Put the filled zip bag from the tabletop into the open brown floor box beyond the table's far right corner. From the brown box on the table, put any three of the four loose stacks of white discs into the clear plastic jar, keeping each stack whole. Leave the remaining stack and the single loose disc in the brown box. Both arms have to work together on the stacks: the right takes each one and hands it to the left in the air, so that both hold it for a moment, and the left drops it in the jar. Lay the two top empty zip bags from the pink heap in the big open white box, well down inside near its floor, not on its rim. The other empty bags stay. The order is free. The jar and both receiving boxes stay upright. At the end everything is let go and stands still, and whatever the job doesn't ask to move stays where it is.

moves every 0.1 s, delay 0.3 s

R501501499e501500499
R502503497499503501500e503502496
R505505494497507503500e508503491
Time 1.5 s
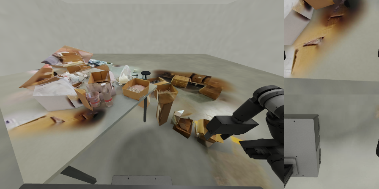C537 R602617302498600501600502501086e642591280 L378540296499583556577536448086e342530255 E500537

R509508491495510504500e512504485
R513510488493513504500e516505480
R516511484492516505500e519505474
R519511481492519505500e522504468
R523511479491522505500e524501462
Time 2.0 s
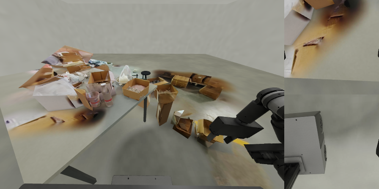C537 R606620300495600497599505491086e645592276 L378540296499583556577536448086e342530255 E500537

R526509477491524504500e525497457
R529506476491527503500e524492454
R532503475491529503500e523486450
R535498474492530501500e522479448
R538493474492531499500e519471448
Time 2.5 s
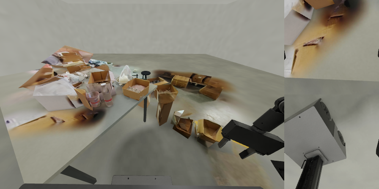C537 R619626287481597485585508448086e658592254 L378540296499583556577536448086e342530255 E500537

R539487476493531497500e515462449
R540480479495532495500e511454452
R541472483496531493500e506446457
R540465487497529490500e501438465
R538458494500528488500e495433472
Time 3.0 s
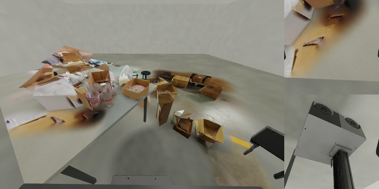C537 R640621274473595486540498408086e668576227 L378540296499583556577536448086e342530255 E500537

R533452503502526487500e489430481
R526447511502522485500e484428494
R517444521503518485500e477428505
R507444531504514485500e471429515
R494446541505511485500e465434525
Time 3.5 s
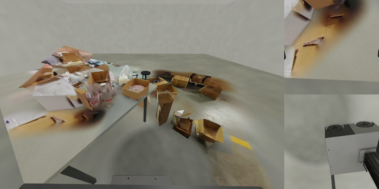C537 R660599271489599496486495401086e666542211 L378540296499583556577536448086e342530255 E500537

R481451550506507486500e461440533
R467460558506503487500e457449541
R453470562505500489500e454457547
R440483562504496492500e451466551
R428496560504494495500e450476551
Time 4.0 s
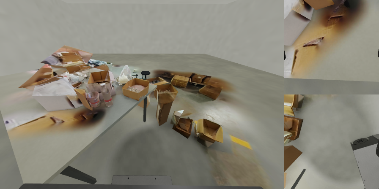C537 R657569293517598506465512407086e648506223 L378540296499583556577536448086e342530255 E500537

R418508555502492497500e450485551
R411519547500491500500e449493551
R407529536499491502500e451500547
R406536525498491504500e453506542
R406541514497491505500e455511538
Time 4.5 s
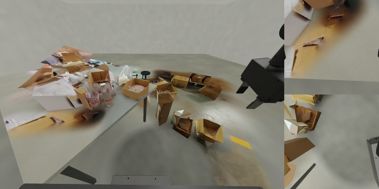C537 R624564323527595515475522406086e624491248 L378540296499583556577536448086e342530255 E500537

R409543502495491506500e458514533
R415542493494492507500e462516529
R422539486494494507500e466517524
R431536481494495507500e470517519
R440530478494496506500e474515515
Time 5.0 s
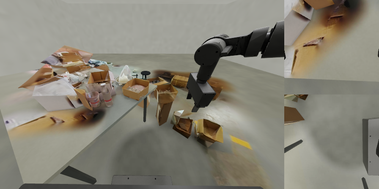C537 R568586334515598513491514401086e597496272 L378540296499583556577536448086e342530255 E500537

R451524479494496505500e478514511
R462519482495497505500e484511508
R474513487497499504500e490507505
R487506493e494504502
R497502498e498501501
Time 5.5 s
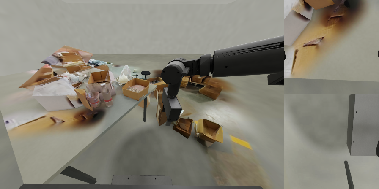C537 R534603323502600502500502400086e582504281 L378540296499583556577536448086e342530255 E500537

hold
R501499502
R501499502
R501499502
hold
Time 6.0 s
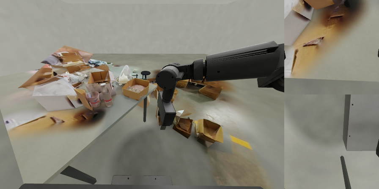C537 R528605320500600500501500400086e579506282 L378540296499583556577536448086e342530255 E500537

B505499502
B510498504
B515497506
B518497507
B519496508
B519496509
B519496509
B519496509
B518496508
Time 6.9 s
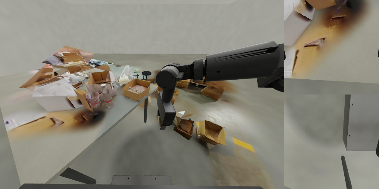C537 R528601326500600500500500400086e579501288 L378535303499583556577536448086e342526262 E500537

B518496508
B518496509
B518496509
B519496509
B519496509
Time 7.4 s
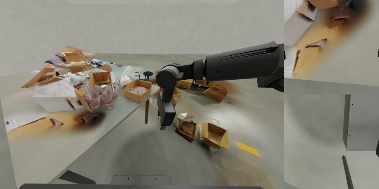C537 R531600322500600500501500400086e582501285 L381535298498583556577536448086e345525258 E500537

B519496508
B519495508
B519495509
B518495509
B518496509
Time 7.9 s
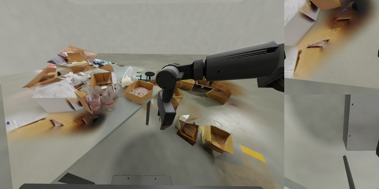C537 R529604319500600500500500400086e579505281 L378538297499583556577536447086e342529257 E500537

B518496509
B519496508
B519496508
B519496509
B519496509
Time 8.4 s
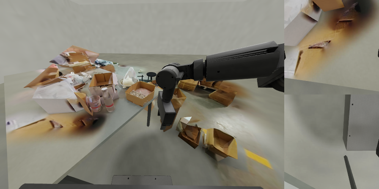C536 R528600320500600500500500400086e579501282 L378534297499583556577536447086e342525256 E500537

B518496509
B518496509
B518496508
B518496508
B519496509
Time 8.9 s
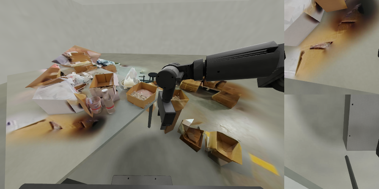C537 R528604320500600500501500400086e579505283 L378538296499583556577536448086e342529255 E500537

B519496509
B519496509
B519496509
B518495508
B518495508
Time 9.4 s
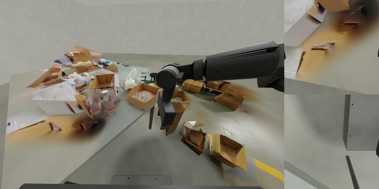C537 R528606321500600500500500400086e579506283 L378540298499583556577536448086e342531257 E500537

B518495509
B518496509
B519496509
B519496509
B519496508
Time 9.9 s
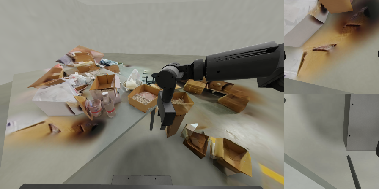C537 R531601320500600500501500400086e582501283 L381535295498583556578536448086e345526254 E500537

B519496508
B518496508
B518496509
B518496509
B518496509
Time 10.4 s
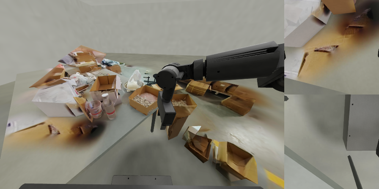C537 R526603322500600500500500400086e577504284 L376538298499583556577536448086e340528257 E500537

B519496509
B519496508
B519496508
B519496509
B518496509
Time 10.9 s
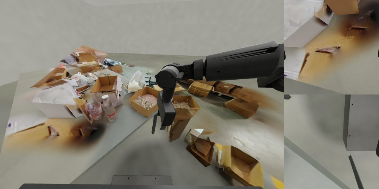C537 R529603321500600500500500400086e580504283 L379537298499583556577536448086e343528257 E500537

B518496509
B518496509
B518496509
B519496509
B519496508
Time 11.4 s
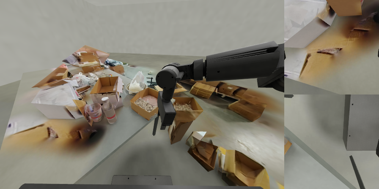C537 R527605322500600500501500400086e578506284 L377540298499583556577536448086e341530257 E500537

B519497508
B519497508
B518497509
B518497509
B519498509
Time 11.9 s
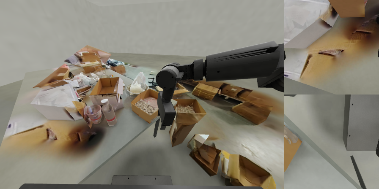C537 R528605321500600500500500400086e578506283 L378539298499583556577536448086e341530257 E500537

B519498509
B519498508
B519498509
B519498509
B519498509
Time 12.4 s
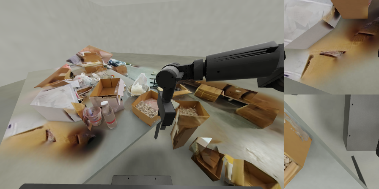C537 R523606321500600500500500400086e574507283 L373540299499583556577536447086e337531258 E500537

B519498509
B519498508
B519498508
B519498508
B519498508
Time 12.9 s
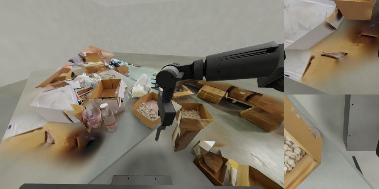C536 R527604322500600500500500400086e577505284 L376538299499583556577536448086e340529258 E500537

B519498509
B519498509
B519498509
B519498509
B519498509
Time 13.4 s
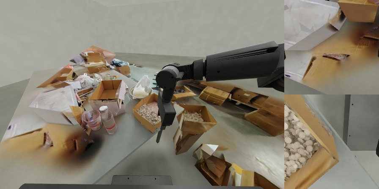C536 R528605322500600500500500400086e578506284 L377539299499583556577536448086e341530258 E500537

B519498509
B519498509
B519498508
B519498508
B519498508
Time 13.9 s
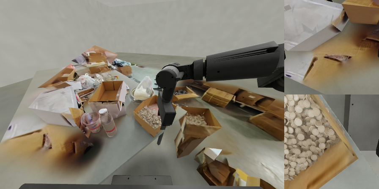C537 R529600323500600500501500400086e579501286 L379534300499583556577536448086e343525259 E500537

B519498509
B519498509
B519498509
B514498506
B509499504
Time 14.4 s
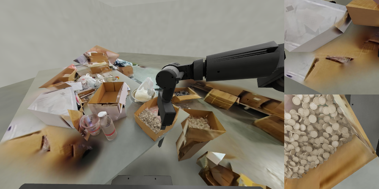C537 R525605319500600500501500400086e576506282 L375540295498583556577536448086e339530254 E500537

hold
hold
hold
hold
hold
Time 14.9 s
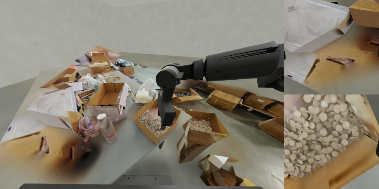C537 R528605322500600500500500400086e578506284 L378539298499583556577536448086e342530257 E500537

L506500503499502500500e501499502
L524502511498509499500e506497509
L547505521496517498500e511495519
L567509527493524496500e517494527
L583513528492529494500e521497533
L595517525492531491500e526500538
L602519519492531488500e529506541
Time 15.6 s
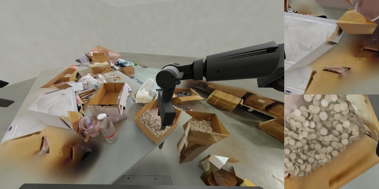C537 R528605322500600500500500400086e578506284 L393540305511585552566532432086e346529264 E500537

L602518512492529485500e531511541
L597517507492526484500e532516538
L587514502492522484500e531518534
L572510499493516485500e526519527
L552507498495511488500e519516519
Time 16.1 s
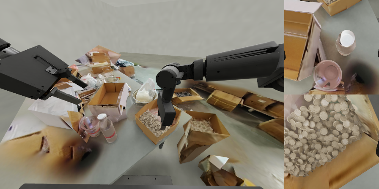C537 R528605322500600500500500400086e579506284 L446549315552583521522511403086e359531283 E500537

L530504499497506493500e511510510
L511501499499502497500e504504504
hold
hold
hold
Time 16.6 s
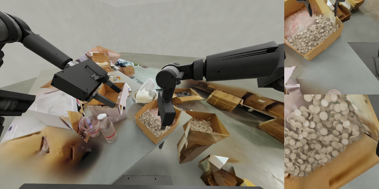C537 R528605322500600500500500400086e578506284 L475553315571571500500500400086e371538295 E500537

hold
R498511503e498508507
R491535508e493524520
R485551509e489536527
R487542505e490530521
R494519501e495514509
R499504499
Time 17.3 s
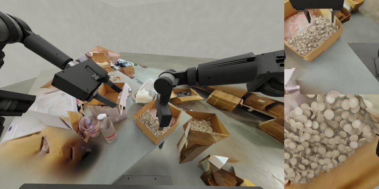C537 R525614324500600500500500400086e577511288 L475553314571571500500500400086e371538295 E500537

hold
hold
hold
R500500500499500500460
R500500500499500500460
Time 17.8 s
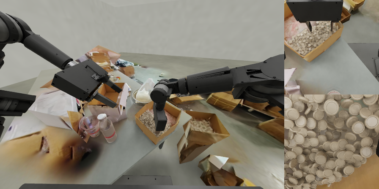C537 R523622325500600500500500400086e575518293 L475553314571571500500500400086e371538295 E500537

R500500500500500500466
R500500500500500500478
R500500500500500500492
hold
hold
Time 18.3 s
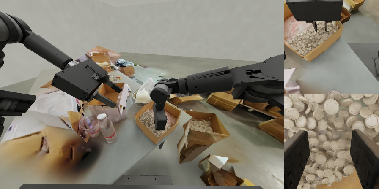C537 R523622325499600499500499400034e575518293 L475553314571571500500500400086e371538295 E500537

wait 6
R500500500500501500500e500500500
R499500499500505500500e499501500
R497500499500510500500e498501500
R496500498500514500500e497501500
R495501497500517500500e496501499
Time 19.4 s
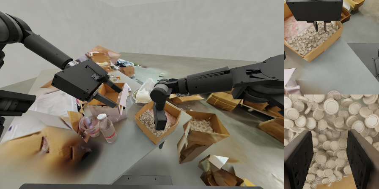C537 R523622325499600499499499400029e575518293 L475553314571571500500500400086e371538295 E500537

R494501497500520500500e496501499
R494500496500522500500e496501500
R494500496500522500500e496501499
R494501496500522500500e495502499
R494501496500522500500e495502500
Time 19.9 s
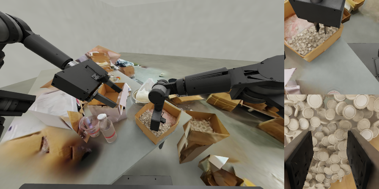C537 R520622324499600500466500406029e574518293 L475553314571571500500500400086e371538295 E500537

R494501497500520500500e496502500
R494500497500518500500e496502500
R496500497500515500500e497501499
R497501498500510500500e497500499
R498500499500506500500e498501500
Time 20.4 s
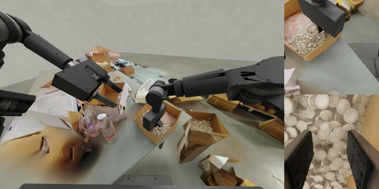C537 R517623322500600500430500428029e572519292 L475553314571571500500500400086e371538295 E500537

Re500500500
hold
hold
hold
hold
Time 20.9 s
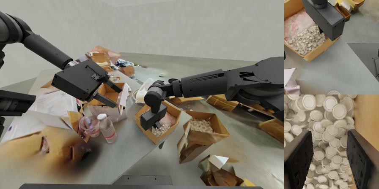C537 R516623321500600500421500438029e571519292 L475553314571571500500500400086e371538295 E500537

R500501500
R500502500
R500503500
R500503500
R500502500
R500502500
R500503500
R500502500
R500502500
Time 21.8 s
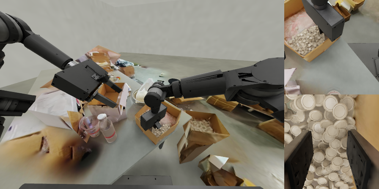C537 R516624321499600500421500439029e571519293 L475553314571571500500500400086e371538295 E500537

R500503500
R500503500
R500502500e503505504
R500502500e503505505
R500503500
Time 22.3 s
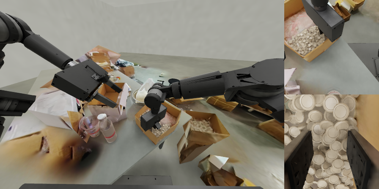C537 R516625321499600500421500439029e571520293 L475553314571571500500500400086e371538295 E500537

R500503500
hold
R500502500
R500502500
R501502500
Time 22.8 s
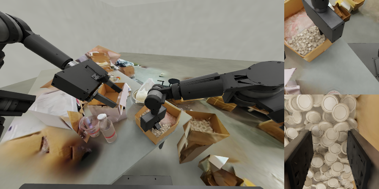C537 R516626321500600500421500439029e571522294 L475553314571571500500500400086e371538295 E500537

R500503500
R500503500
R500503500
R500502500
R500502500
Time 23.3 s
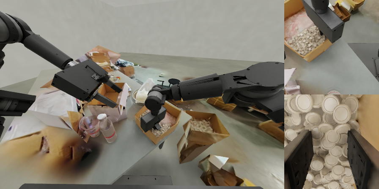C537 R516627321500600500421500438029e571522294 L475553314571571500500500400086e371538295 E500537

hold
hold
hold
hold
R500500500500500500480
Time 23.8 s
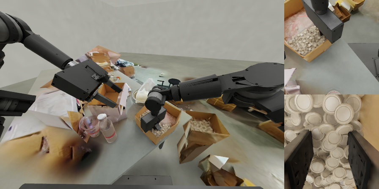C537 R516628321500600500421500439029e571522295 L475553314571571500500500400086e371538295 E500537

R500500500500500500480
R500500500500500500494
hold
hold
hold
R500500500500500500505
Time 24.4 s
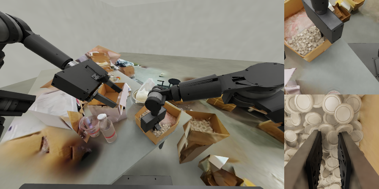C537 R516628321499600500421500439013e571522295 L475553314571571500500500400086e371538295 E500537

hold
R500489500
R500479500
R498465500500499501500
R497453499501498502500
R491451498503493505500
R485452497504489509500
R482458496505488511500e513473481
R481464496506487511500e512474479
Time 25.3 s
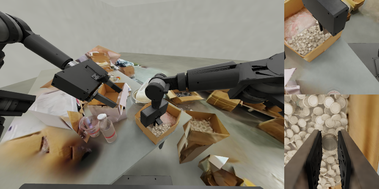C537 R515612321497600501423499436013e574515291 L475553314571571500500500400086e371538295 E500537

R481464496506488511500
R481465496506488511500
R481466495506487512500
R482466495505487512500e512486486
R482465496505487511500e508486484
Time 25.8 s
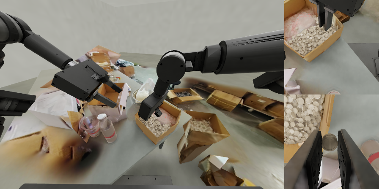C537 R506592319478597507440493420013e581504283 L475553314571571500500500400086e371538295 E500537

R481465496505488511500
R480467495505488511500
R480469496506487511500
R480472498506487512500e506497497
R479474498505487512500e501497496
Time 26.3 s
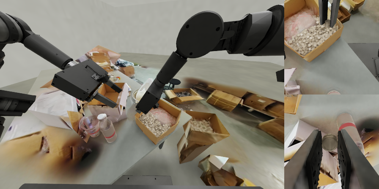C537 R494571315454588508467491406013e589499278 L475553314571571500500500400086e371538295 E500537

R480476499504488511500
R480479500504489510500
R485485500503492507500
R490490499502495505500
R495496499501497503500
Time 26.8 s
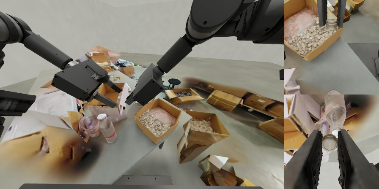C537 R483557314434575503493497400013e592498279 L475553314571571500500500400086e371538295 E500537

hold
hold
hold
hold
R496495501
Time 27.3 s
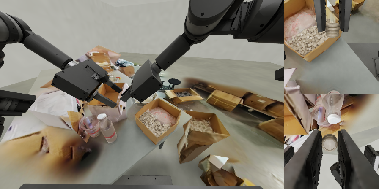C537 R479553314429571500500500400013e591499279 L475553314571571500500500400086e371538295 E500537

R493490501
R492490500
R492490500
R495495499
hold
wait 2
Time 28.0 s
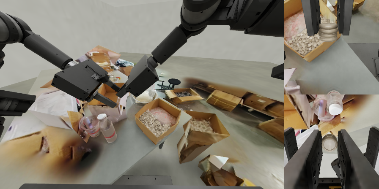C537 R476549315429571500500499400013e586498278 L475553314571571500500500400086e371538295 E500537

L500500500500500500460
L500500500500500500460
L500500500500500500460
L500500500500500500460
L500500501500500500477
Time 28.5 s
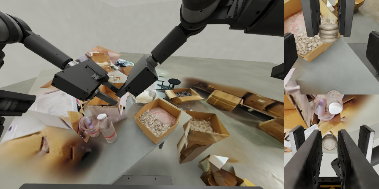C537 R476548315429570500500500400013e586498278 L475553314571571500500500400057e371538295 E500537

L500500501500500500492
hold
hold
hold
hold
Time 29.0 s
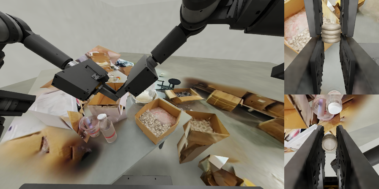C537 R476548315429570500500499400013e586498278 L475553315571571500500500400013e371538295 E500537

hold
hold
hold
R500500500500500500516
R500500500500500500516
R500500500500500500505
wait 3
R504496500
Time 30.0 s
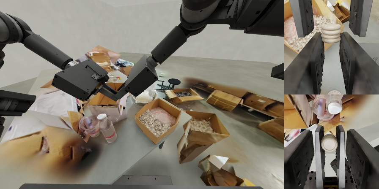C537 R476548315429570500500499400028e586498277 L475553315571571500500500400013e371538295 E500537

R508492500
R509491501
R509491500
R505495500
hold
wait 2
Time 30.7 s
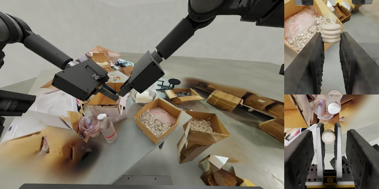C537 R479545314429571500500499400028e588497276 L475553315571571500500500400013e371538295 E500537

L494506502501500504500e500497499
L479521508503500513500e500489496
L458534516504500522500e500481492
L437538519504500529500e500475488
L421533516502499533500e500472485
L413522510499498533500e501473484
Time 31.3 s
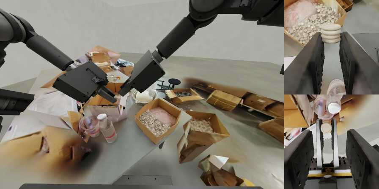C537 R479545314429571500500500400028e588497276 L468559317561580501499503400013e371535293 E500537

L418509503497498529500e501476485
L434501497496498522500e500482488
L460498497497498513500e500489492
L486499499499499504500e500496497
L498499500
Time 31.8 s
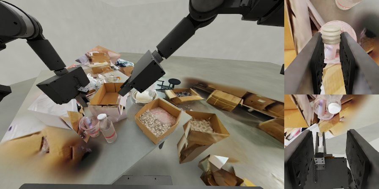C537 R479545314429571500500500400028e588497276 L426572323508600502498502400013e371522287 E500537

hold
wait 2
L499510501e497506503
L497535503499500501500e490521509
L496559503e484536513
L498568499e481544511
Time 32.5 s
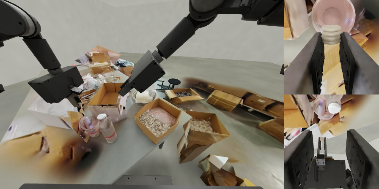C537 R479545314429571500500500400028e588497276 L420572322501600500499500400013e370522285 E500537

L500562494e483542507
L501540493500500499500e488528503
L500515496e494511500
L500503499
hold
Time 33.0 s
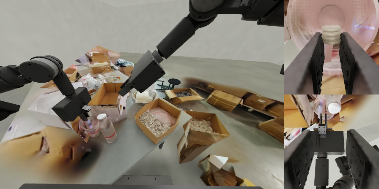C537 R479545314429571500500500400028e588497276 L419601321500600499499499400013e363538290 E500537

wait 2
R505513504500501497500e499502502
R519548514500502488500e496507509
R539587523499503478500e492515517
R557611524499503471500e490521523
R571618518499502467500e489525525
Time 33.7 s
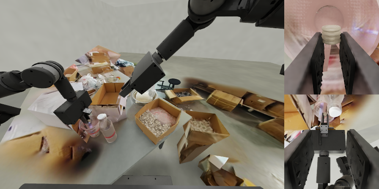C537 R480546315430572500500500400028e588497276 L419604321500600499499499400013e362541290 E500537

R579612509499499467500e489527524
R575593502499497471500e490525520
R561568498499496477500e492521516
R538539498500497486500e496514509
R514513499500499495500e499505503
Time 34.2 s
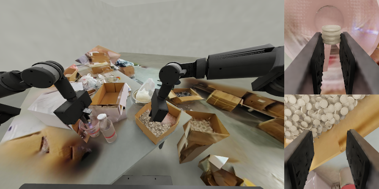C537 R517608325482598501496500400028e583509288 L419604321500600499499499400013e362541290 E500537

R502502499
hold
hold
hold
R500506501e501504504
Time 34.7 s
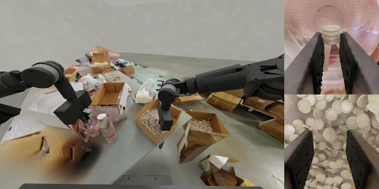C537 R530622324500600500500500400028e581515293 L419604321500600499499499400013e362541290 E500537

R500519501e501512509
R499521500e501514510
R500510499e501507505
R500502499
hold
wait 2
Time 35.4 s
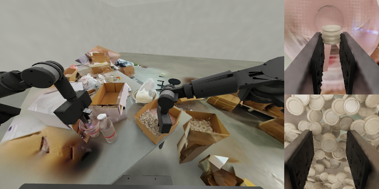C537 R530629324500600499500499400028e581519295 L419604321500600499499499400013e362541290 E500537

R500500500500500500481 L500499500501500500516
R500500500500500500481 L500500500500500500516
R500500500500500500494 L500500501500500500505
hold
hold
hold
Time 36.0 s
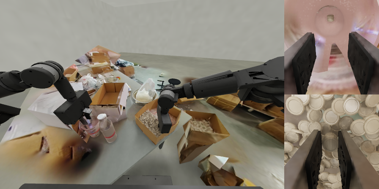C537 R530629324500600499500499400013e581519295 L419604321501600499499499400028e362541289 E500537

R500500500500500500505
hold
R500490500 L502495499
R500480500 L504489499
R498466500 L507481499
R496454500500500502500 L510476499
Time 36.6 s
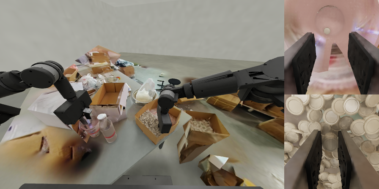C537 R530629324500600500500500400013e581519295 L419604321501600499500499400028e362541289 E500537

R487452497500500506500 L513473499
R479453495500500509500 L514472499500500499500
R472456493500500512500 L519472498500500495500
R467459492500500514500e502481482 L524472497500500492500
R467461492500500514500e499480480 L530472496500500488505
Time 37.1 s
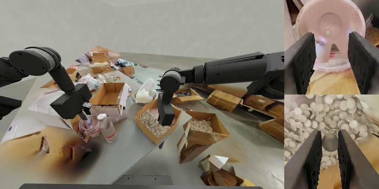C537 R526607323494600499500500400013e585510290 L423592321501600500500500400028e367534290 E500537

R467461492500501514500 L535472496500501485505
R468462492500500513500 L537474496500500484500
R470464493501500512500 L538475495500500483500
R470465493500500512500e498488485 L538475496501500482506
R470465493500500513500e496488484 L538475496500500482507
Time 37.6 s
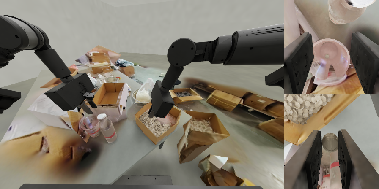C537 R509585319469595499500499400013e587502282 L439576319522598500499500400033e370529290 E500537

R469465494500500514500 L538475495500500482505
R469465495500500514500 L538475495500500483500
R470467497500500515500 L536476496500500484500
R471470498500500516500 L534477496500500484500
R478477500500500512500e503499499 L525484497500500488505
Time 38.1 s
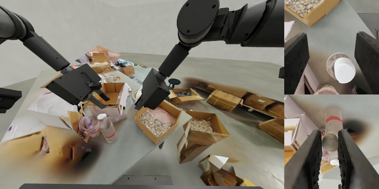C537 R492566315447585499500500400013e588498278 L461562317553585500499501400041e369530290 E500537

R486485500500500508500e500499499 L517490498500500492505
R493492500500500504500 L508494499500500496500
hold
hold
hold
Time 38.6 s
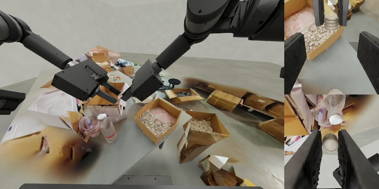C537 R480553315429571500500500400013e590498278 L474553315571571501500501400046e368533291 E500537

hold
R496497500
R492494499
R492494499
R492494499
R495496499
hold
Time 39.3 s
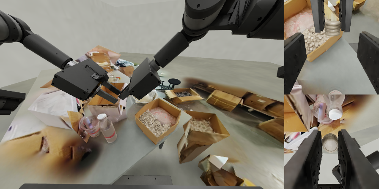C537 R478551315429570500500500400013e588498278 L475553315571570501500501400046e368533291 E500537

hold
hold
L500500500500500500463
L500500500500500500463
L500500500500500500486
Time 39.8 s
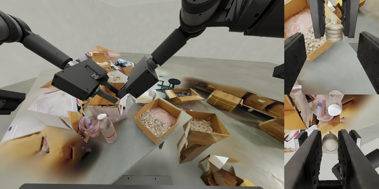C537 R476550314429570499501500400013e586498277 L475553315571570501500501400046e368533291 E500537

hold
hold
hold
L500501500500500500506
hold
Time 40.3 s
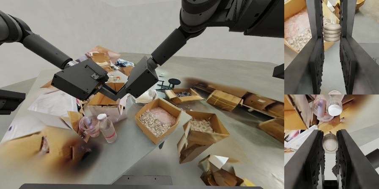C537 R476550315429570499500500400013e586498277 L475553315571570500500500400013e368533291 E500537

hold
hold
R500500500500500500516
R500500500500500500516
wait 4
R504496500
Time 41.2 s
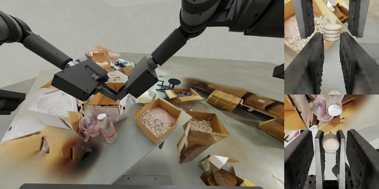C537 R476550315429570499500500400029e586498277 L475553315571570500500500400013e368533291 E500537

R509492500
R509491500
R508492501
R505495500
R501499500
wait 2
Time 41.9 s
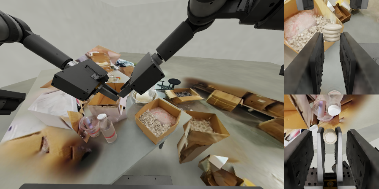C537 R480546314429571499500500400029e588497276 L475553315571570500500500400013e368533291 E500537

hold
L494505503501500504500e501497499
L478520508502500512500e502491497
L456533514504500522500e501486493
L435537517504500529500e502481491
L420533514501499532500e502479488
L414522508499499532500e503479488
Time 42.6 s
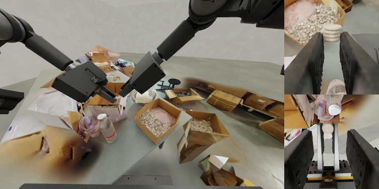C537 R480546315429571500500500400029e589497276 L468559317561579501499503400013e369531290 E500537

L419511502497498529500e503481489
L435502497496498523500e503485490
L461498497497499513500e502491494
L486498499499499505500e500497497
hold
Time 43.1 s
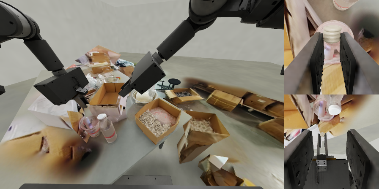C537 R480546315429571500500500400029e589497276 L426572321509600501498501400013e370521285 E500537

hold
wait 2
L499510501e496506502
L497535504e489521508
L497559505500499501500e484537514
L499569501e483544514
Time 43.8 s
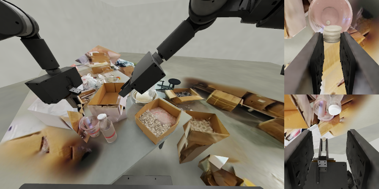C537 R480546315429571500500500400029e589497276 L419572321500600499498499400013e370521284 E500537

L502562496500501499500e484541509
L502540495e489527504
L501515497e496511501
L501503499
hold
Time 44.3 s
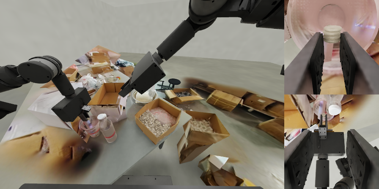C537 R480546315429571500500500400029e589497276 L418601321500600500499500400013e363537289 E500537

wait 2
R504513505500501497500e498502503
R513547515499502488500e490510512
R526585524497503478500e479521522
R540611525497502471500e473530527
R551619521498501467500e470536527
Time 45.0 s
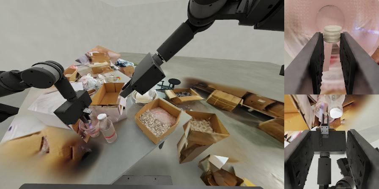C537 R481551317432574500499500400029e587499278 L419604321500600500499500400013e362539289 E500537

R555610513499499467500e470539524
R552591507501496471500e473537519
R542566504501496477500e479530512
R525537501501498486500e486519507
R509513500500499495500e496507502
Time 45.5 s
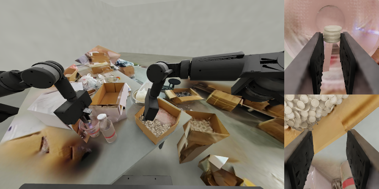C537 R506608327482598499497498400029e574515290 L419604321500600500499500400013e362539289 E500537

R501502500
hold
hold
hold
hold
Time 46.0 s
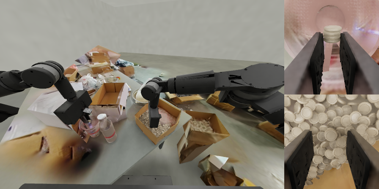C537 R515622328500600500500500400029e568523294 L419604321500600500499500400013e362539289 E500537

R500507500e501503502
R500520500e501512507
R499522499e502513508
R499511499e501507504
hold
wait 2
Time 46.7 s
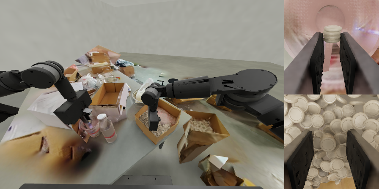C537 R515629327500600499500499400029e568526296 L419604321500600500499500400013e362539289 E500537

hold
R500498500 L500500500500500500516
R500497500 L500499500500500500516
R500499500500500500480
R500500500500500500480
R500500500500500500495
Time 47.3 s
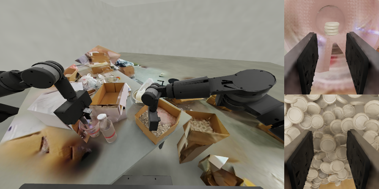C537 R515629328500600499500499400029e568527296 L419604321500600500499500400024e362539289 E500537

hold
hold
hold
R500500500500500500505
hold
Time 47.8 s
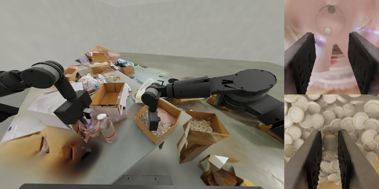C537 R515628328500600499500499400013e568527296 L419604321500600500499500400029e362539289 E500537

R500490500 L502495500
R500481500 L504489499
R499468500 L508481499
R498457499500500501500 L510475499
R492452496500500506500 L513472499500500499500
R487452493500500510500 L516470498500500497500
R483453490500500513500e515470482 L522470497500500494500
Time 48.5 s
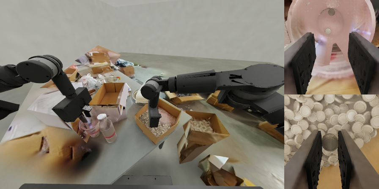C537 R515618327500600499500499400013e570522293 L421597321500600500499500400029e364536289 E500537

R479454488501500515500e515470480 L527470497500500491500
R479457489501501514500 L532472496500500487505
R481460490500500514500 L536473496500500484505
R481463490500500514500 L537475496500500483505
R482464490500500513500e509482481 L537476496500500483500
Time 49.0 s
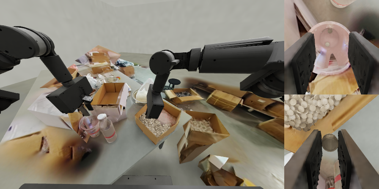C537 R507595323481598499500499400013e576509286 L430583320509600500499500400029e370529289 E500537

R482464490500500513500e506482479 L537476496500500483500
R481464491500501513500 L537476495500500483500
R479465494501500513500 L536476495500501483506
R477466494500500514500 L536476496500501483506
R476470497500500514500 L535477496500500484500
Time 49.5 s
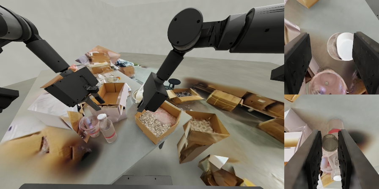C537 R495572317454589499500499400013e585499279 L453567317543590500499500400037e369529289 E500537

R475473499500500514500 L533478496500500485500
R481480500500500511500 L524484497500500489500
R487487500500500507500e502499498 L516490498500500493500
R494494500500500504500e499498497 L508495499500500496500
R499498501
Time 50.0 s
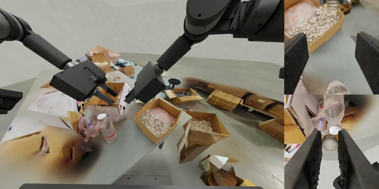C537 R483556315434575500500500400013e590498278 L471555316566575500499501400042e368532290 E500537

hold
hold
hold
R496496500
R492493500
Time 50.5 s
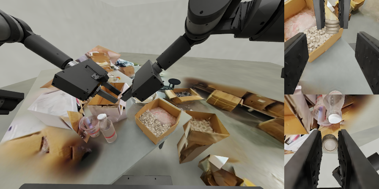C537 R480553315429570499500500400013e590498278 L475553315571570500499501400042e368533291 E500537

R491492500
R491492500
R495496499
hold
hold
hold
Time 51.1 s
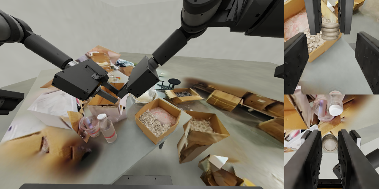C537 R477549315429570500500500400013e587498277 L475553315571570500499501400042e368533291 E500537

L500500500500500500467
L500500500500500500467
L500500500500500500489
hold
hold
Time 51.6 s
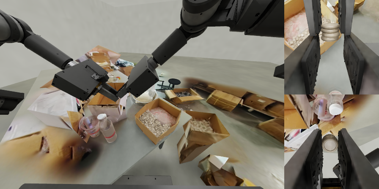C537 R476549315428570500500500400013e586498277 L475553315571570500499501400020e368533291 E500537

hold
L500500500500500500506
hold
hold
hold
R500500500500500500516
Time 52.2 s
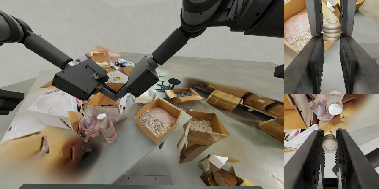C537 R476549315429570499500499400013e586498277 L475553315571570500499500400013e368533291 E500537

R500500500500500500516
hold
hold
hold
hold
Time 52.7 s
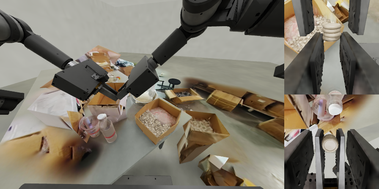C537 R476549315429570499500499400029e586498277 L475553315571570500499500400013e368533291 E500537

R504496500500500500524
R508491500500500500524
R509490501500500500528
R509491501500500500523
R505496500500501500505
hold
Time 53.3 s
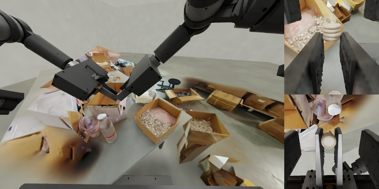C537 R478547315429570499501499400061e588497277 L475553315571570500499500400013e368533291 E500537

hold
hold
hold
L494506503500500504500e501497499
L477520508502500512500e502492497
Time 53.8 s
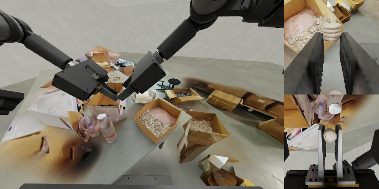C537 R480545315429570500500500400075e589497276 L475553315571570500499500400013e368532290 E500537

L456534514504500522500e501487493
L435538517504499529500e503481491
L420533514502499533500e502479489
L414522508499499533500e504479489
L419510502497498529500e503482489
L435502498497498522500e502486491
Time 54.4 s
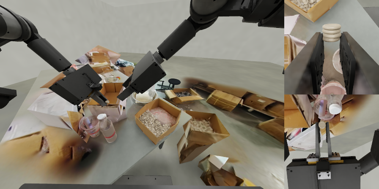C537 R480545315429570500500500400075e589497276 L452568320541591503497504400013e369527288 E500537

L460498497498499513500e501492494
L486498499499499505500e501497498
L498500500
hold
hold
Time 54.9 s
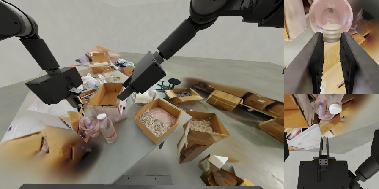C537 R480545315429570500500500400075e589497276 L419572321501600500498500400013e370519283 E500537

hold
L499510501e497506503
L498535504e490521509
L498559504499499501500e485536514
L499568500e484544514
L502562496500501499500e484541509
L503540495e489528504
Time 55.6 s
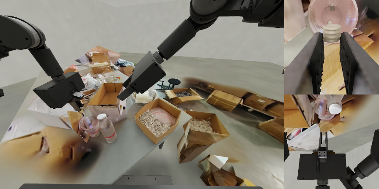C537 R480545315429570500500500400075e589497276 L418582322500600500499500400013e368524285 E500537

L501515497e496511501
L500503500
hold
hold
hold
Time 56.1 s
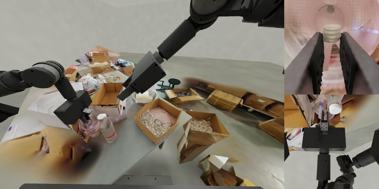C537 R480545315429570500500500400075e589497276 L419604321500600499499499400013e362539289 E500537

L500500500500500500516
L500500500500500500516
L500500500500500500505
hold
hold
hold
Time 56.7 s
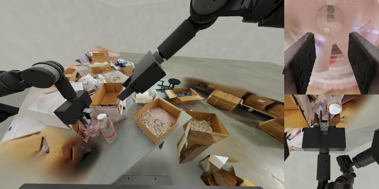C537 R480545315429570500500500400075e589497276 L419604321500600499499499400029e362539289 E500537

L500492500
L500484500
L500473500500500500509
L500464500500500500509
L501459500500500500519
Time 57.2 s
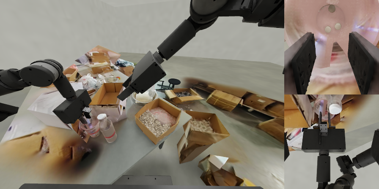C537 R480545315429570500500500400075e589497276 L418601321500600500500500400029e363538289 E500537

L501456500500500500517
L500458500501500500519
L500462499501501500515
L500473500500501500510
L500482500500500500506
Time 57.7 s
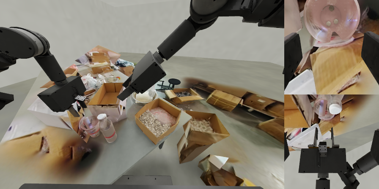C537 R480545315429570500500500400075e589497276 L418581321500600500500500400060e367528287 E500537

L500491500
L500498500
hold
hold
R512520508501500493500e496503503
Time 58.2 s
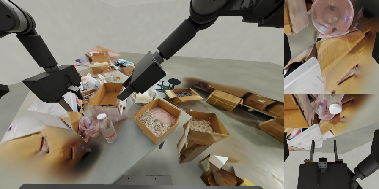C537 R480545315429570500500500400075e589497276 L418570322500600500500500400075e371522286 E500537

R546567526501500477500e490509510
R589607538501500460500e484515516
R619611537500500452500e483519518
R618584527498500456500e484518516
R581546514498500471500e490513510
R531515504499500489500e497505504
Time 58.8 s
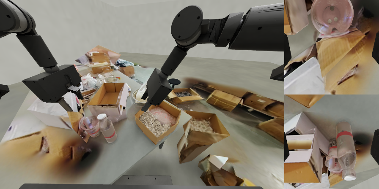C537 R508578327465594501500501400075e585501280 L418570322500600500499500400075e371522286 E500537

R505502501
hold
hold
hold
B503497500
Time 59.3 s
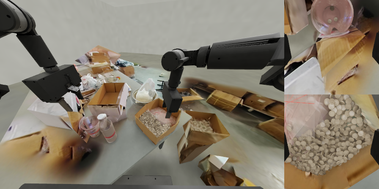C537 R536596332499600499500499400075e581506285 L418570322500600500499500400075e371522286 E500537

B506493501
B509489502
B511486502
B511484502
B511484502
B511483502
B511484502
B511484503
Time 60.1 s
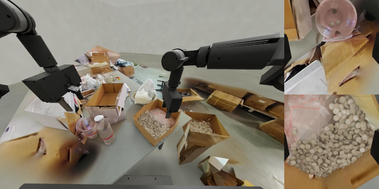C537 R536596331499600499499499400075e580506284 L418570321500600500499500400075e370522286 E500537

B511484503
B511484502
B511484502
B511484502
B511484503
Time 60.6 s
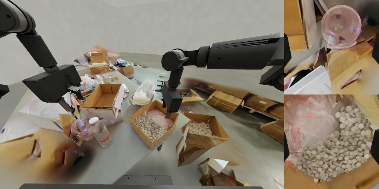C537 R538594335499600499499499400075e583504287 L421568325500600500499500400075e373521290 E500537

B510484503
B510484503
B510483502
B511484502
B511483502
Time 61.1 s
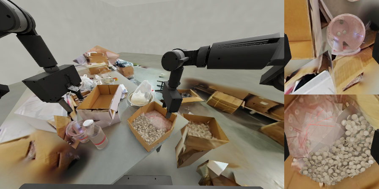C537 R536595331499600499498499400075e580505283 L418569323500600500498500400075e370521288 E500537

B511484502
B511484503
B511484503
B511484503
B511484502
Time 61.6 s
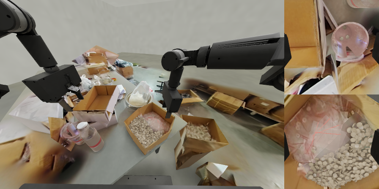C537 R535596333499600499500499400075e581506285 L418570322500600500500500400075e371523286 E500537

B511484502
B511484502
B511484502
B511484503
B511484503
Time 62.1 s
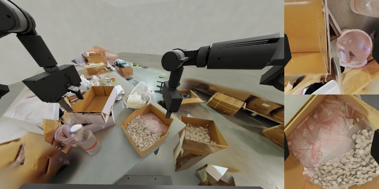C537 R536594331499600499498499400075e580505282 L419569322500600500498500400075e370521288 E500537

B511484503
B511484502
B511483502
B510483502
B510483503
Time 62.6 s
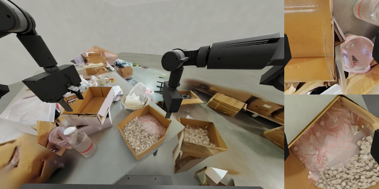C537 R536596332499600499499499400075e581506284 L419570323500600500499500400075e371522288 E500537

B511484503
B511484502
B511484502
B511484502
B511484503
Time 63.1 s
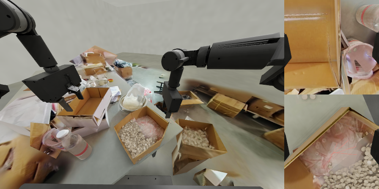C537 R536596330499600499500499400075e581506282 L419570320500600500499500400075e371522284 E500537

B511484503
B511484503
B511484502
B511484502
B511484502
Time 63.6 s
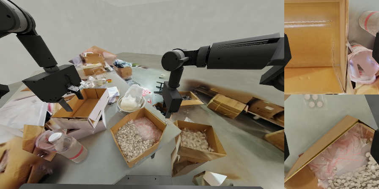C537 R537595332499600499500499400075e582505284 L420569321500600500499500400075e372522286 E500537

B510484503
B510484503
B510484503
B511484502
B511484502
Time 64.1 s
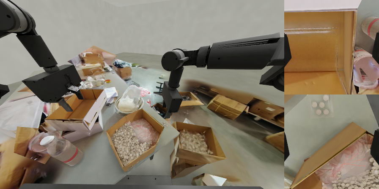C537 R537599331499600499500499400075e582509283 L420573320500600500499500400075e372525285 E500537

B511484502
B511484503
B511484503
B511484503
B508488502
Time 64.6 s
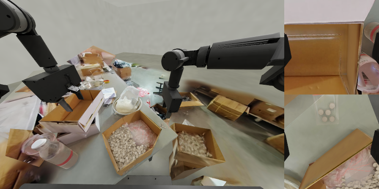C537 R535596332499600499500499400075e580506284 L418570321500600500500500400075e370522285 E500537

B505492501
B502495501
hold
hold
hold
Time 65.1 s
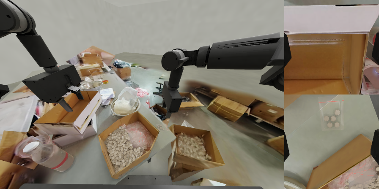C537 R536596332499600499500499400075e581506284 L419570322500600500499500400075e371523286 E500537

hold
R502511502501500499500e501503504
R504538506e503514514
R504564505500498498500e505525524
R502575498500496499500e505532527
R497569490499495501500e506530523
R496545490499497502500e504521515
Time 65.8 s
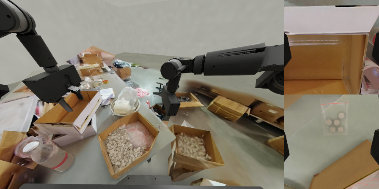C537 R537607333501600500501500400075e582510288 L419570322500600500499500400075e371523286 E500537

R498517495e503508505
R500502499
hold
hold
hold
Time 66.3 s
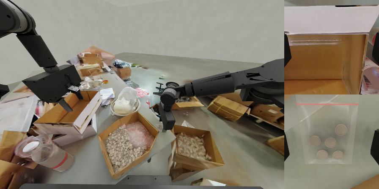C537 R536631330500600499506499400075e584521296 L419570322500600500499500400075e371523286 E500537

R500506501e501505503
R501517501e502512507
R501519500e502513508
R500510500e501507504
R500502500
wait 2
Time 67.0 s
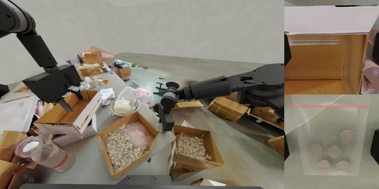C537 R537636331500600500505500400075e585525299 L419570322500600500499500400075e371523286 E500537

hold
R500501500
R500502500
R500502500500500500475
R500501500500500500475
R500500499500500500492
R500500499500500500495
R500500500500500500495
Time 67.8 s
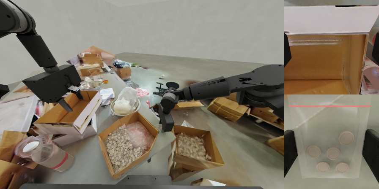C537 R537637331499600500506500400057e585525299 L419570322500600500499500400075e371523286 E500537

hold
R500500500500500500506
hold
R500492500
R500483500
R504473499
R509467499
R510474499
R510483499
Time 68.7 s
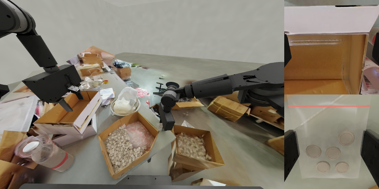C537 R537632331500600500505500400055e586523298 L419570322500600500499500400075e371523286 E500537

R506492499
R501498500
hold
hold
hold
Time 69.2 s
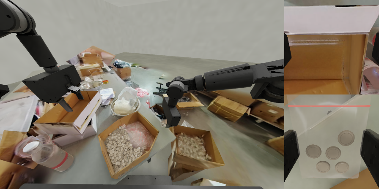C537 R541622330500600500505500400055e591517295 L419570322500600500499500400075e371523286 E500537

R510504504e505500500
R536515513503500498500e517500500
R567528517505500496500e533499499
R590538511503500497500e545500496
R599542495e552502492
R594543475499501500500e553504489
R576540461497501502500e547506487
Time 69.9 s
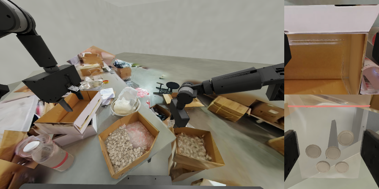C537 R562631335503600504506504400055e601517294 L419570322500600500499500400075e371523286 E500537

R553531460496501504500e537506487
R529517472497501503500e523504491
R510506489e509502496
hold
hold
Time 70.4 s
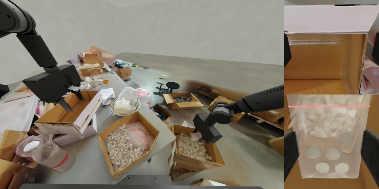C537 R602651319500600500505500400055e624519289 L419570322500600500499500400075e371523286 E500537

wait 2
R502509503e497506506
R506533508501502499500e488521519
R508560508501503498500e478541532
R504577503e472556536
R498580495499498500500e470563531
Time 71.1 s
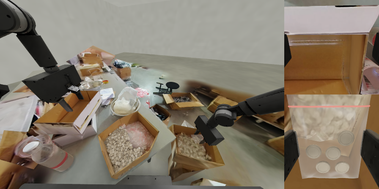C537 R604656319500600500504500400055e624523290 L419570322500600500499500400075e371523286 E500537

R493567488498496501500e474556521
R492543489499497502500e483536510
R496517494e493515503
R499503498
hold
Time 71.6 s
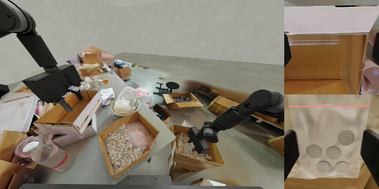C537 R604690319500600500504500400055e612547304 L419570322500600500499500400075e371523286 E500537

hold
hold
hold
R500500500500500500520
R500500500500500500520
R500500500500500500506
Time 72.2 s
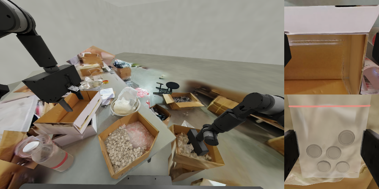C537 R603694318499600500505500400055e610551305 L419570322500600500499500400075e371523286 E500537

hold
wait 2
R500491500
R500483500
R501472501
R501463501
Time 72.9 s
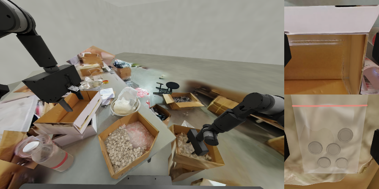C537 R603694318499600500505500400075e611550305 L419570322500600500499500400075e371523286 E500537

R501457502
R501454502
R500454501
R500454502
R501457502
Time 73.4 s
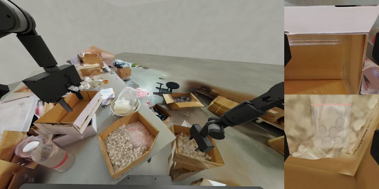C537 R603675318500600500505500400075e618535299 L419570322500600500499500400075e371523286 E500537

R500461501
R500471501
R500480501
R500490500
R500498500
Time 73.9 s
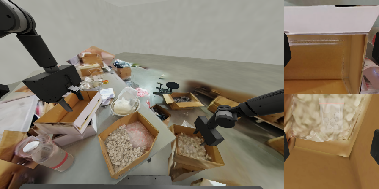C537 R603654318500600500505500400075e627521289 L419570322500600500499500400075e371523286 E500537

hold
hold
L506501501e504499502
L521506504e514498507
L539513507500501501500e528497513
L556520507e541497516
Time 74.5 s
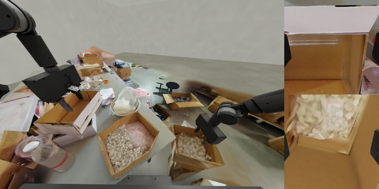C537 R603649319500600501505501400075e629518286 L419570322500600500499500400075e373522287 E500537

L569528504500502501500e551498517
L578535498500503501500e559501516
L581540491500503501500e563506512
L581544485500503500500e564509507
L576545479500503500500e561512502
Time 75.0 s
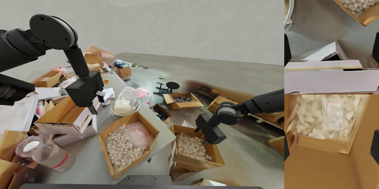C537 R603649319500600500505501400075e629518286 L447580324499600501497501400075e392522293 E500537

L567543474499503500500e555514498
L556538474499503499500e546513495
L541529478e533510494
L523517485500502500500e519507496
L508506494e506503499
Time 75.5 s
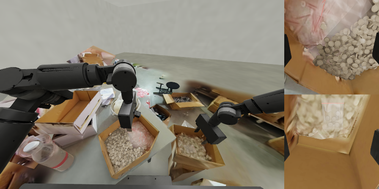C537 R603649319500600500505501400075e629518286 L485601315499600500492500400075e422526296 E500537

hold
hold
hold
hold
L494517504e493510508
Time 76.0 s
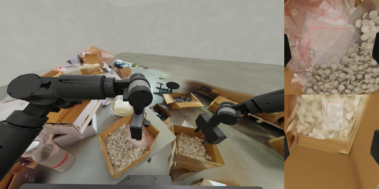C537 R603649319500600500505501400075e629518286 L497610308500600499489499401075e432530294 E500537

L483548507500503500500e481531520
L483554503500505500500e480536521
L493526500e490518509
L499505500
hold
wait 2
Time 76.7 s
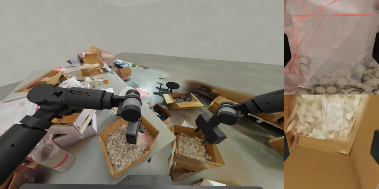C537 R603649319500600500505501400075e629518286 L491626310500600499486499401075e426541300 E500537

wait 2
L500500500500500500476
L500500500500500500476
L500501500500500500492
L500501500500500500494
L500500500500500500495
L500500500500500500495
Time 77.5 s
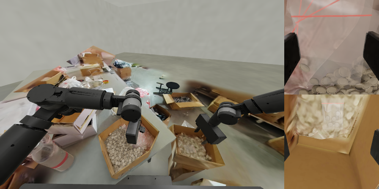C537 R603649319500600500505501400075e629518286 L491626310500600499486499401057e426540300 E500537

L500500500500500500505
hold
L500489500
L500479500
L497465501
L493454502
L482454505500498500500
L472456508500497499500
L467460509500497499500
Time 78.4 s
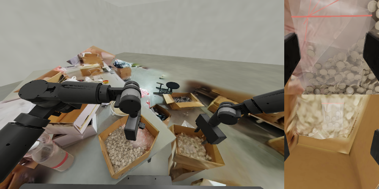C537 R603649319500600500505501400075e629518286 L490615310500600500485500401057e424535299 E500537

L463463510500496500500
L462463511500496500500
L462463511500496500500
L464465511500496500500
L465466510500496500500
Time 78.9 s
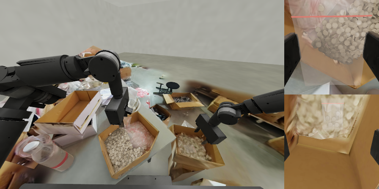C537 R603649319500600500505501400075e629518286 L473593315500600500492500400057e411525297 E500537

L473475507
L482483505501499499500
L492491502
L499498501
L500500500
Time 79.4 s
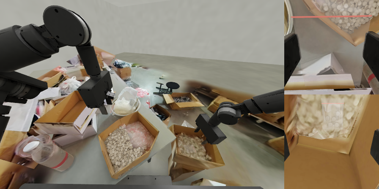C537 R603649319500600500505501400075e629518286 L456576321500600500498500400057e399520294 E500537

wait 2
L494500505e498501500
L478499516e487502499
L457498527501499500500e474504498
L439500534502499499500e463507496
L425504534e456510493
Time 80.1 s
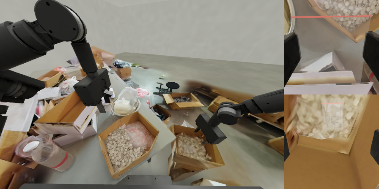C537 R603649319500600500505501400075e629518286 L453574322501600500497500400057e396520293 E500537

L417507528e456512490
L417511519499498501500e458513488
L425513510e464513488
L441512503499499500500e471511489
L465508500e484507493
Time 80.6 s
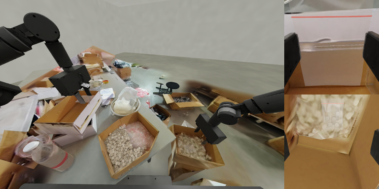C537 R603649319500600500505501400075e629518286 L420575338502600502496502400057e378523291 E500537

L487503500e495502498
L498501500
hold
hold
hold
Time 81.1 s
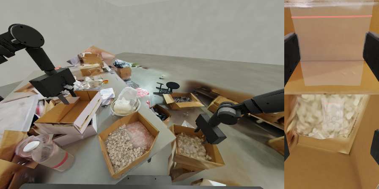C537 R603649319500600500505501400075e629518286 L394580341501600501498501400057e365529286 E500537

L499509501499500501500e499504502
L498531504e493514503
L498554504e485525501
L498565500e481531499
L501559496e483529498
L502539495e489519498
L500515497e495507498
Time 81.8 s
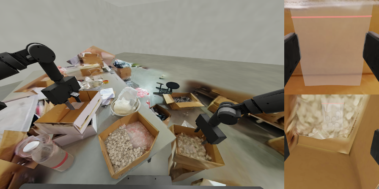C537 R603649319500600500505501400075e629518286 L394597342500600500497500400057e362535287 E500537

L500502500
L500500500
hold
hold
L500500500500500499519
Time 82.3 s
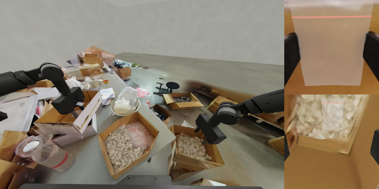C537 R603649319500600500505501400075e629518286 L394611340500600499498499400057e357542286 E500537

L500500500500500499519
L500501500500500500506
hold
hold
hold
L500491500
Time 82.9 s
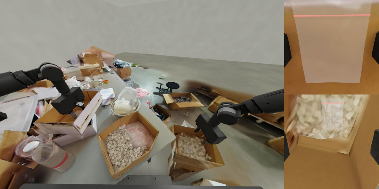C537 R603649319500600500505500400075e629518286 L394611341500600499498499400075e358542286 E500537

L500483500
L501471501
L501461501
L502456500
L503454500
L510455499
L517456497
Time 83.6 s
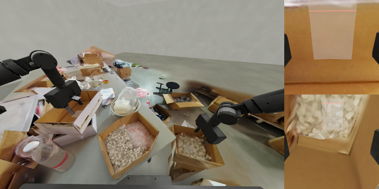C537 R603649319500600500505501400075e629518286 L393599341500600499499499400075e360537286 E500537

L522462496
L526468496
L520478497
L514486498
L507493499
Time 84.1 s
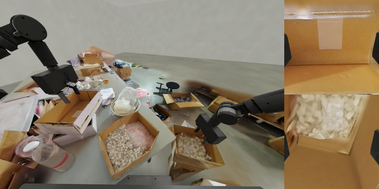C537 R603649319500600500505501400075e629518286 L402574340500600500498500400075e371524287 E500537

L501498500
hold
hold
hold
L504501501e502500501
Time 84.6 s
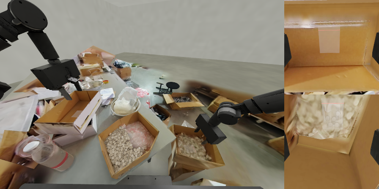C537 R603649319500600500505501400075e629518286 L407568339500600500498500400075e378520288 E500537

L513504503501499501500e506500503
L524508504502497502500e512500506
L535512505502496502500e519500508
L546516505502496502500e526500510
L555521503502495502500e531501511
L562526498502494501500e534503511
L566530492502495500500e535505510
L568533485501495500500e538506509
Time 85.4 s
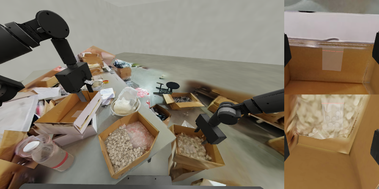C537 R603649319500600500505501400075e629518286 L422573341498600503505503400075e385520291 E500537

L569536478501494499500e540508507
L567537472500495499500e539509505
L562537467498495499500e539510503
L556537463498495498500e535510501
L548533462498495498500e530510499
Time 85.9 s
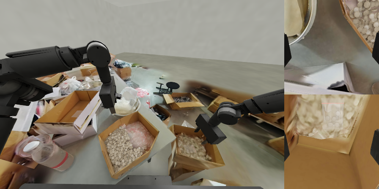C537 R603649319500600500505501400075e629518286 L461592334497600506519507402075e406523296 E500537

L540529463497496499500e528510498
L532524467497497499500e523509498
L522517474e516506498
L512510485e509503499
L504504495e503501500
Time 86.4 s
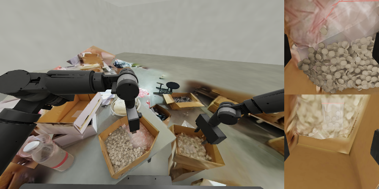C537 R603649319500600500505501400075e629518286 L487608316499600502528502404075e423528296 E500537

hold
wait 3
L500515501e499512506
L501542499e499533514
L502546496e499537513
L501523496e500518506
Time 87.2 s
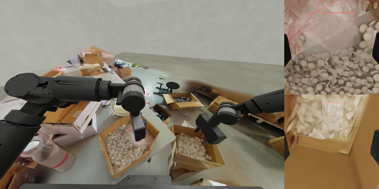C537 R603649319500600500505501400075e629518286 L493614308500600500529500404075e428531296 E500537

L500505499
hold
hold
hold
L500500499499500500476
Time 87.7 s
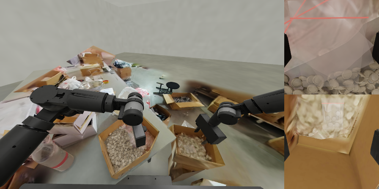C537 R603649319500600500505501400075e629518286 L493627307500600500529500404075e428541300 E500537

L500500500499500500476
L500500500500501500492
L500500500500500500494
L500500500500500500494
L500500500500500500494
L500500500500500500505
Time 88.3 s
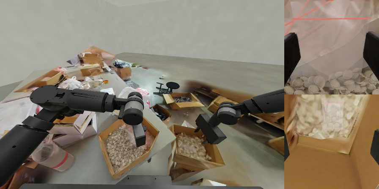C537 R603649319500600500505501400075e629518286 L493627307500600500529500404057e428541300 E500537

hold
L500491500
L500482500
L499469501
L497459501
L487458504500503500500
L478459507500506500500
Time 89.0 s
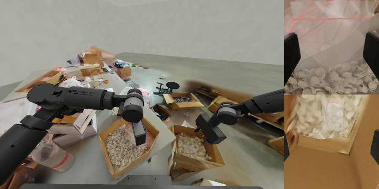C537 R603649319500600500505501400075e629518286 L493624307500600500529500404057e427540300 E500537

L471463510500507500500
L467467512500507500500
L466467512500507499500
L465468511500508499500
L465468512500508500500
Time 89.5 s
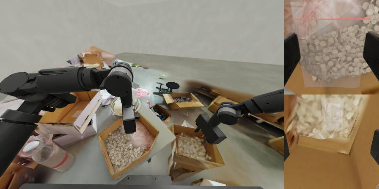C537 R603649319500600500505501400075e629518286 L483600311500600500520500402057e418530298 E500537

L465468512500507500500
L467470511500506500500
L469472510500507500500
L477479508500505500500
L485486505500503500500
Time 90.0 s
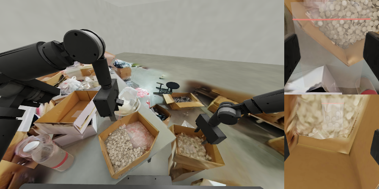C537 R603649319500600500505501400075e629518286 L464583318500600499504499400057e404525297 E500537

L493493502
L498498501
hold
hold
hold
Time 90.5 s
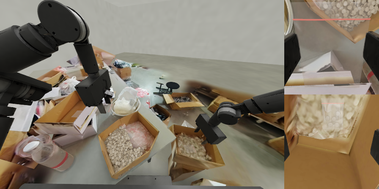C537 R603649319500600500505501400075e629518286 L455575321500600499497499400057e399522296 E500537

L495500504e495500500
L478499515501500500500e485501498
L457498528502499499500e472502496
L439500535e462504494
L425503534501499500500e457506491
L417506527e455508488
L417509519e456510486
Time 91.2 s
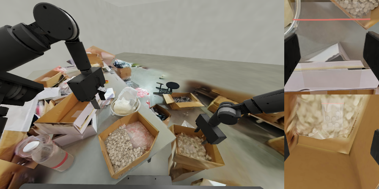C537 R603649319500600500505500400075e629518286 L442574329501600500496500400057e391523294 E500537

L425511511499498500500e463510486
L441511504e472508488
L464507500499499500500e484505492
L487502500e495502498
hold
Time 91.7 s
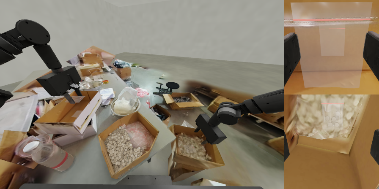C537 R603649319500600500505500400075e629518286 L400578341501600501497501400057e370527288 E500537

hold
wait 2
L499509501e497504501
L498532504e491515502
L498555505500500501500e485526502
L499565500e482531500
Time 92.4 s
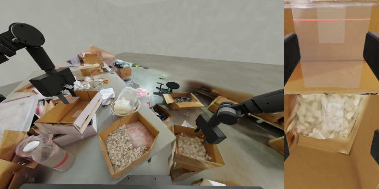C537 R603649319500600500505500400075e629518286 L394580341501600500498500400057e365530286 E500537

L501559495e483528497
L501538495e489519497
L500515498e496508499
L500503500
hold
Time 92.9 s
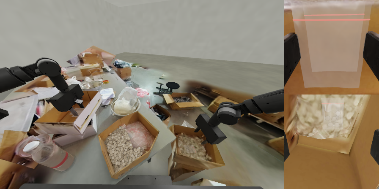C537 R603649319500600500505500400075e629518286 L394607341500600500497500400057e358541287 E500537

hold
hold
L500500500500500499519
L500500500500500499519
L500500500500500500505
hold
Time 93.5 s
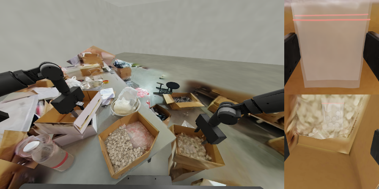C537 R603649319500600500505500400075e629518286 L394610341500600499498499400057e358543286 E500537

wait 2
L500492500
L500484500
L501473500
L501464500
L501458500
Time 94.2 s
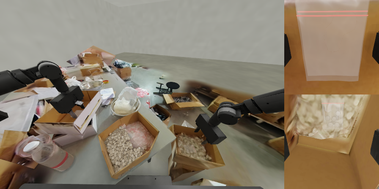C537 R603649319500600500505500400075e629518286 L393608341500600500498500400076e358541286 E500537

L501456500
L501459501
L500462500
L501472500
L501482500
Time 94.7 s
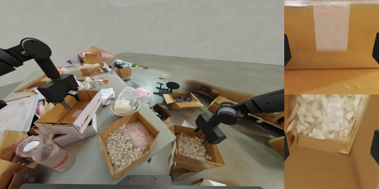C537 R603649319500600500505500400075e629518286 L394587341500600500498500400076e363532286 E500537

L500491500
L500498500
hold
hold
hold
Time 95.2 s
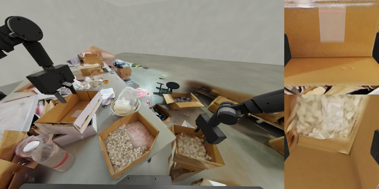C537 R603649319500600500505500400075e629518286 L394576341500600501498501400076e368526287 E500537

hold
hold
hold
hold
hold
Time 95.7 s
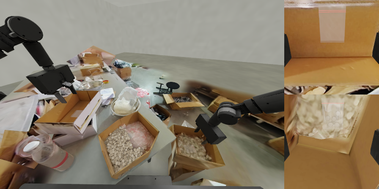C537 R603649319500600500505500400075e629518286 L394576341500600500498500400076e368526287 E500537

hold
hold
hold
hold
hold
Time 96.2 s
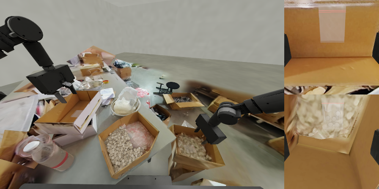C537 R603649319500600500505500400075e629518286 L394576341500600500498500400076e368526287 E500537

done
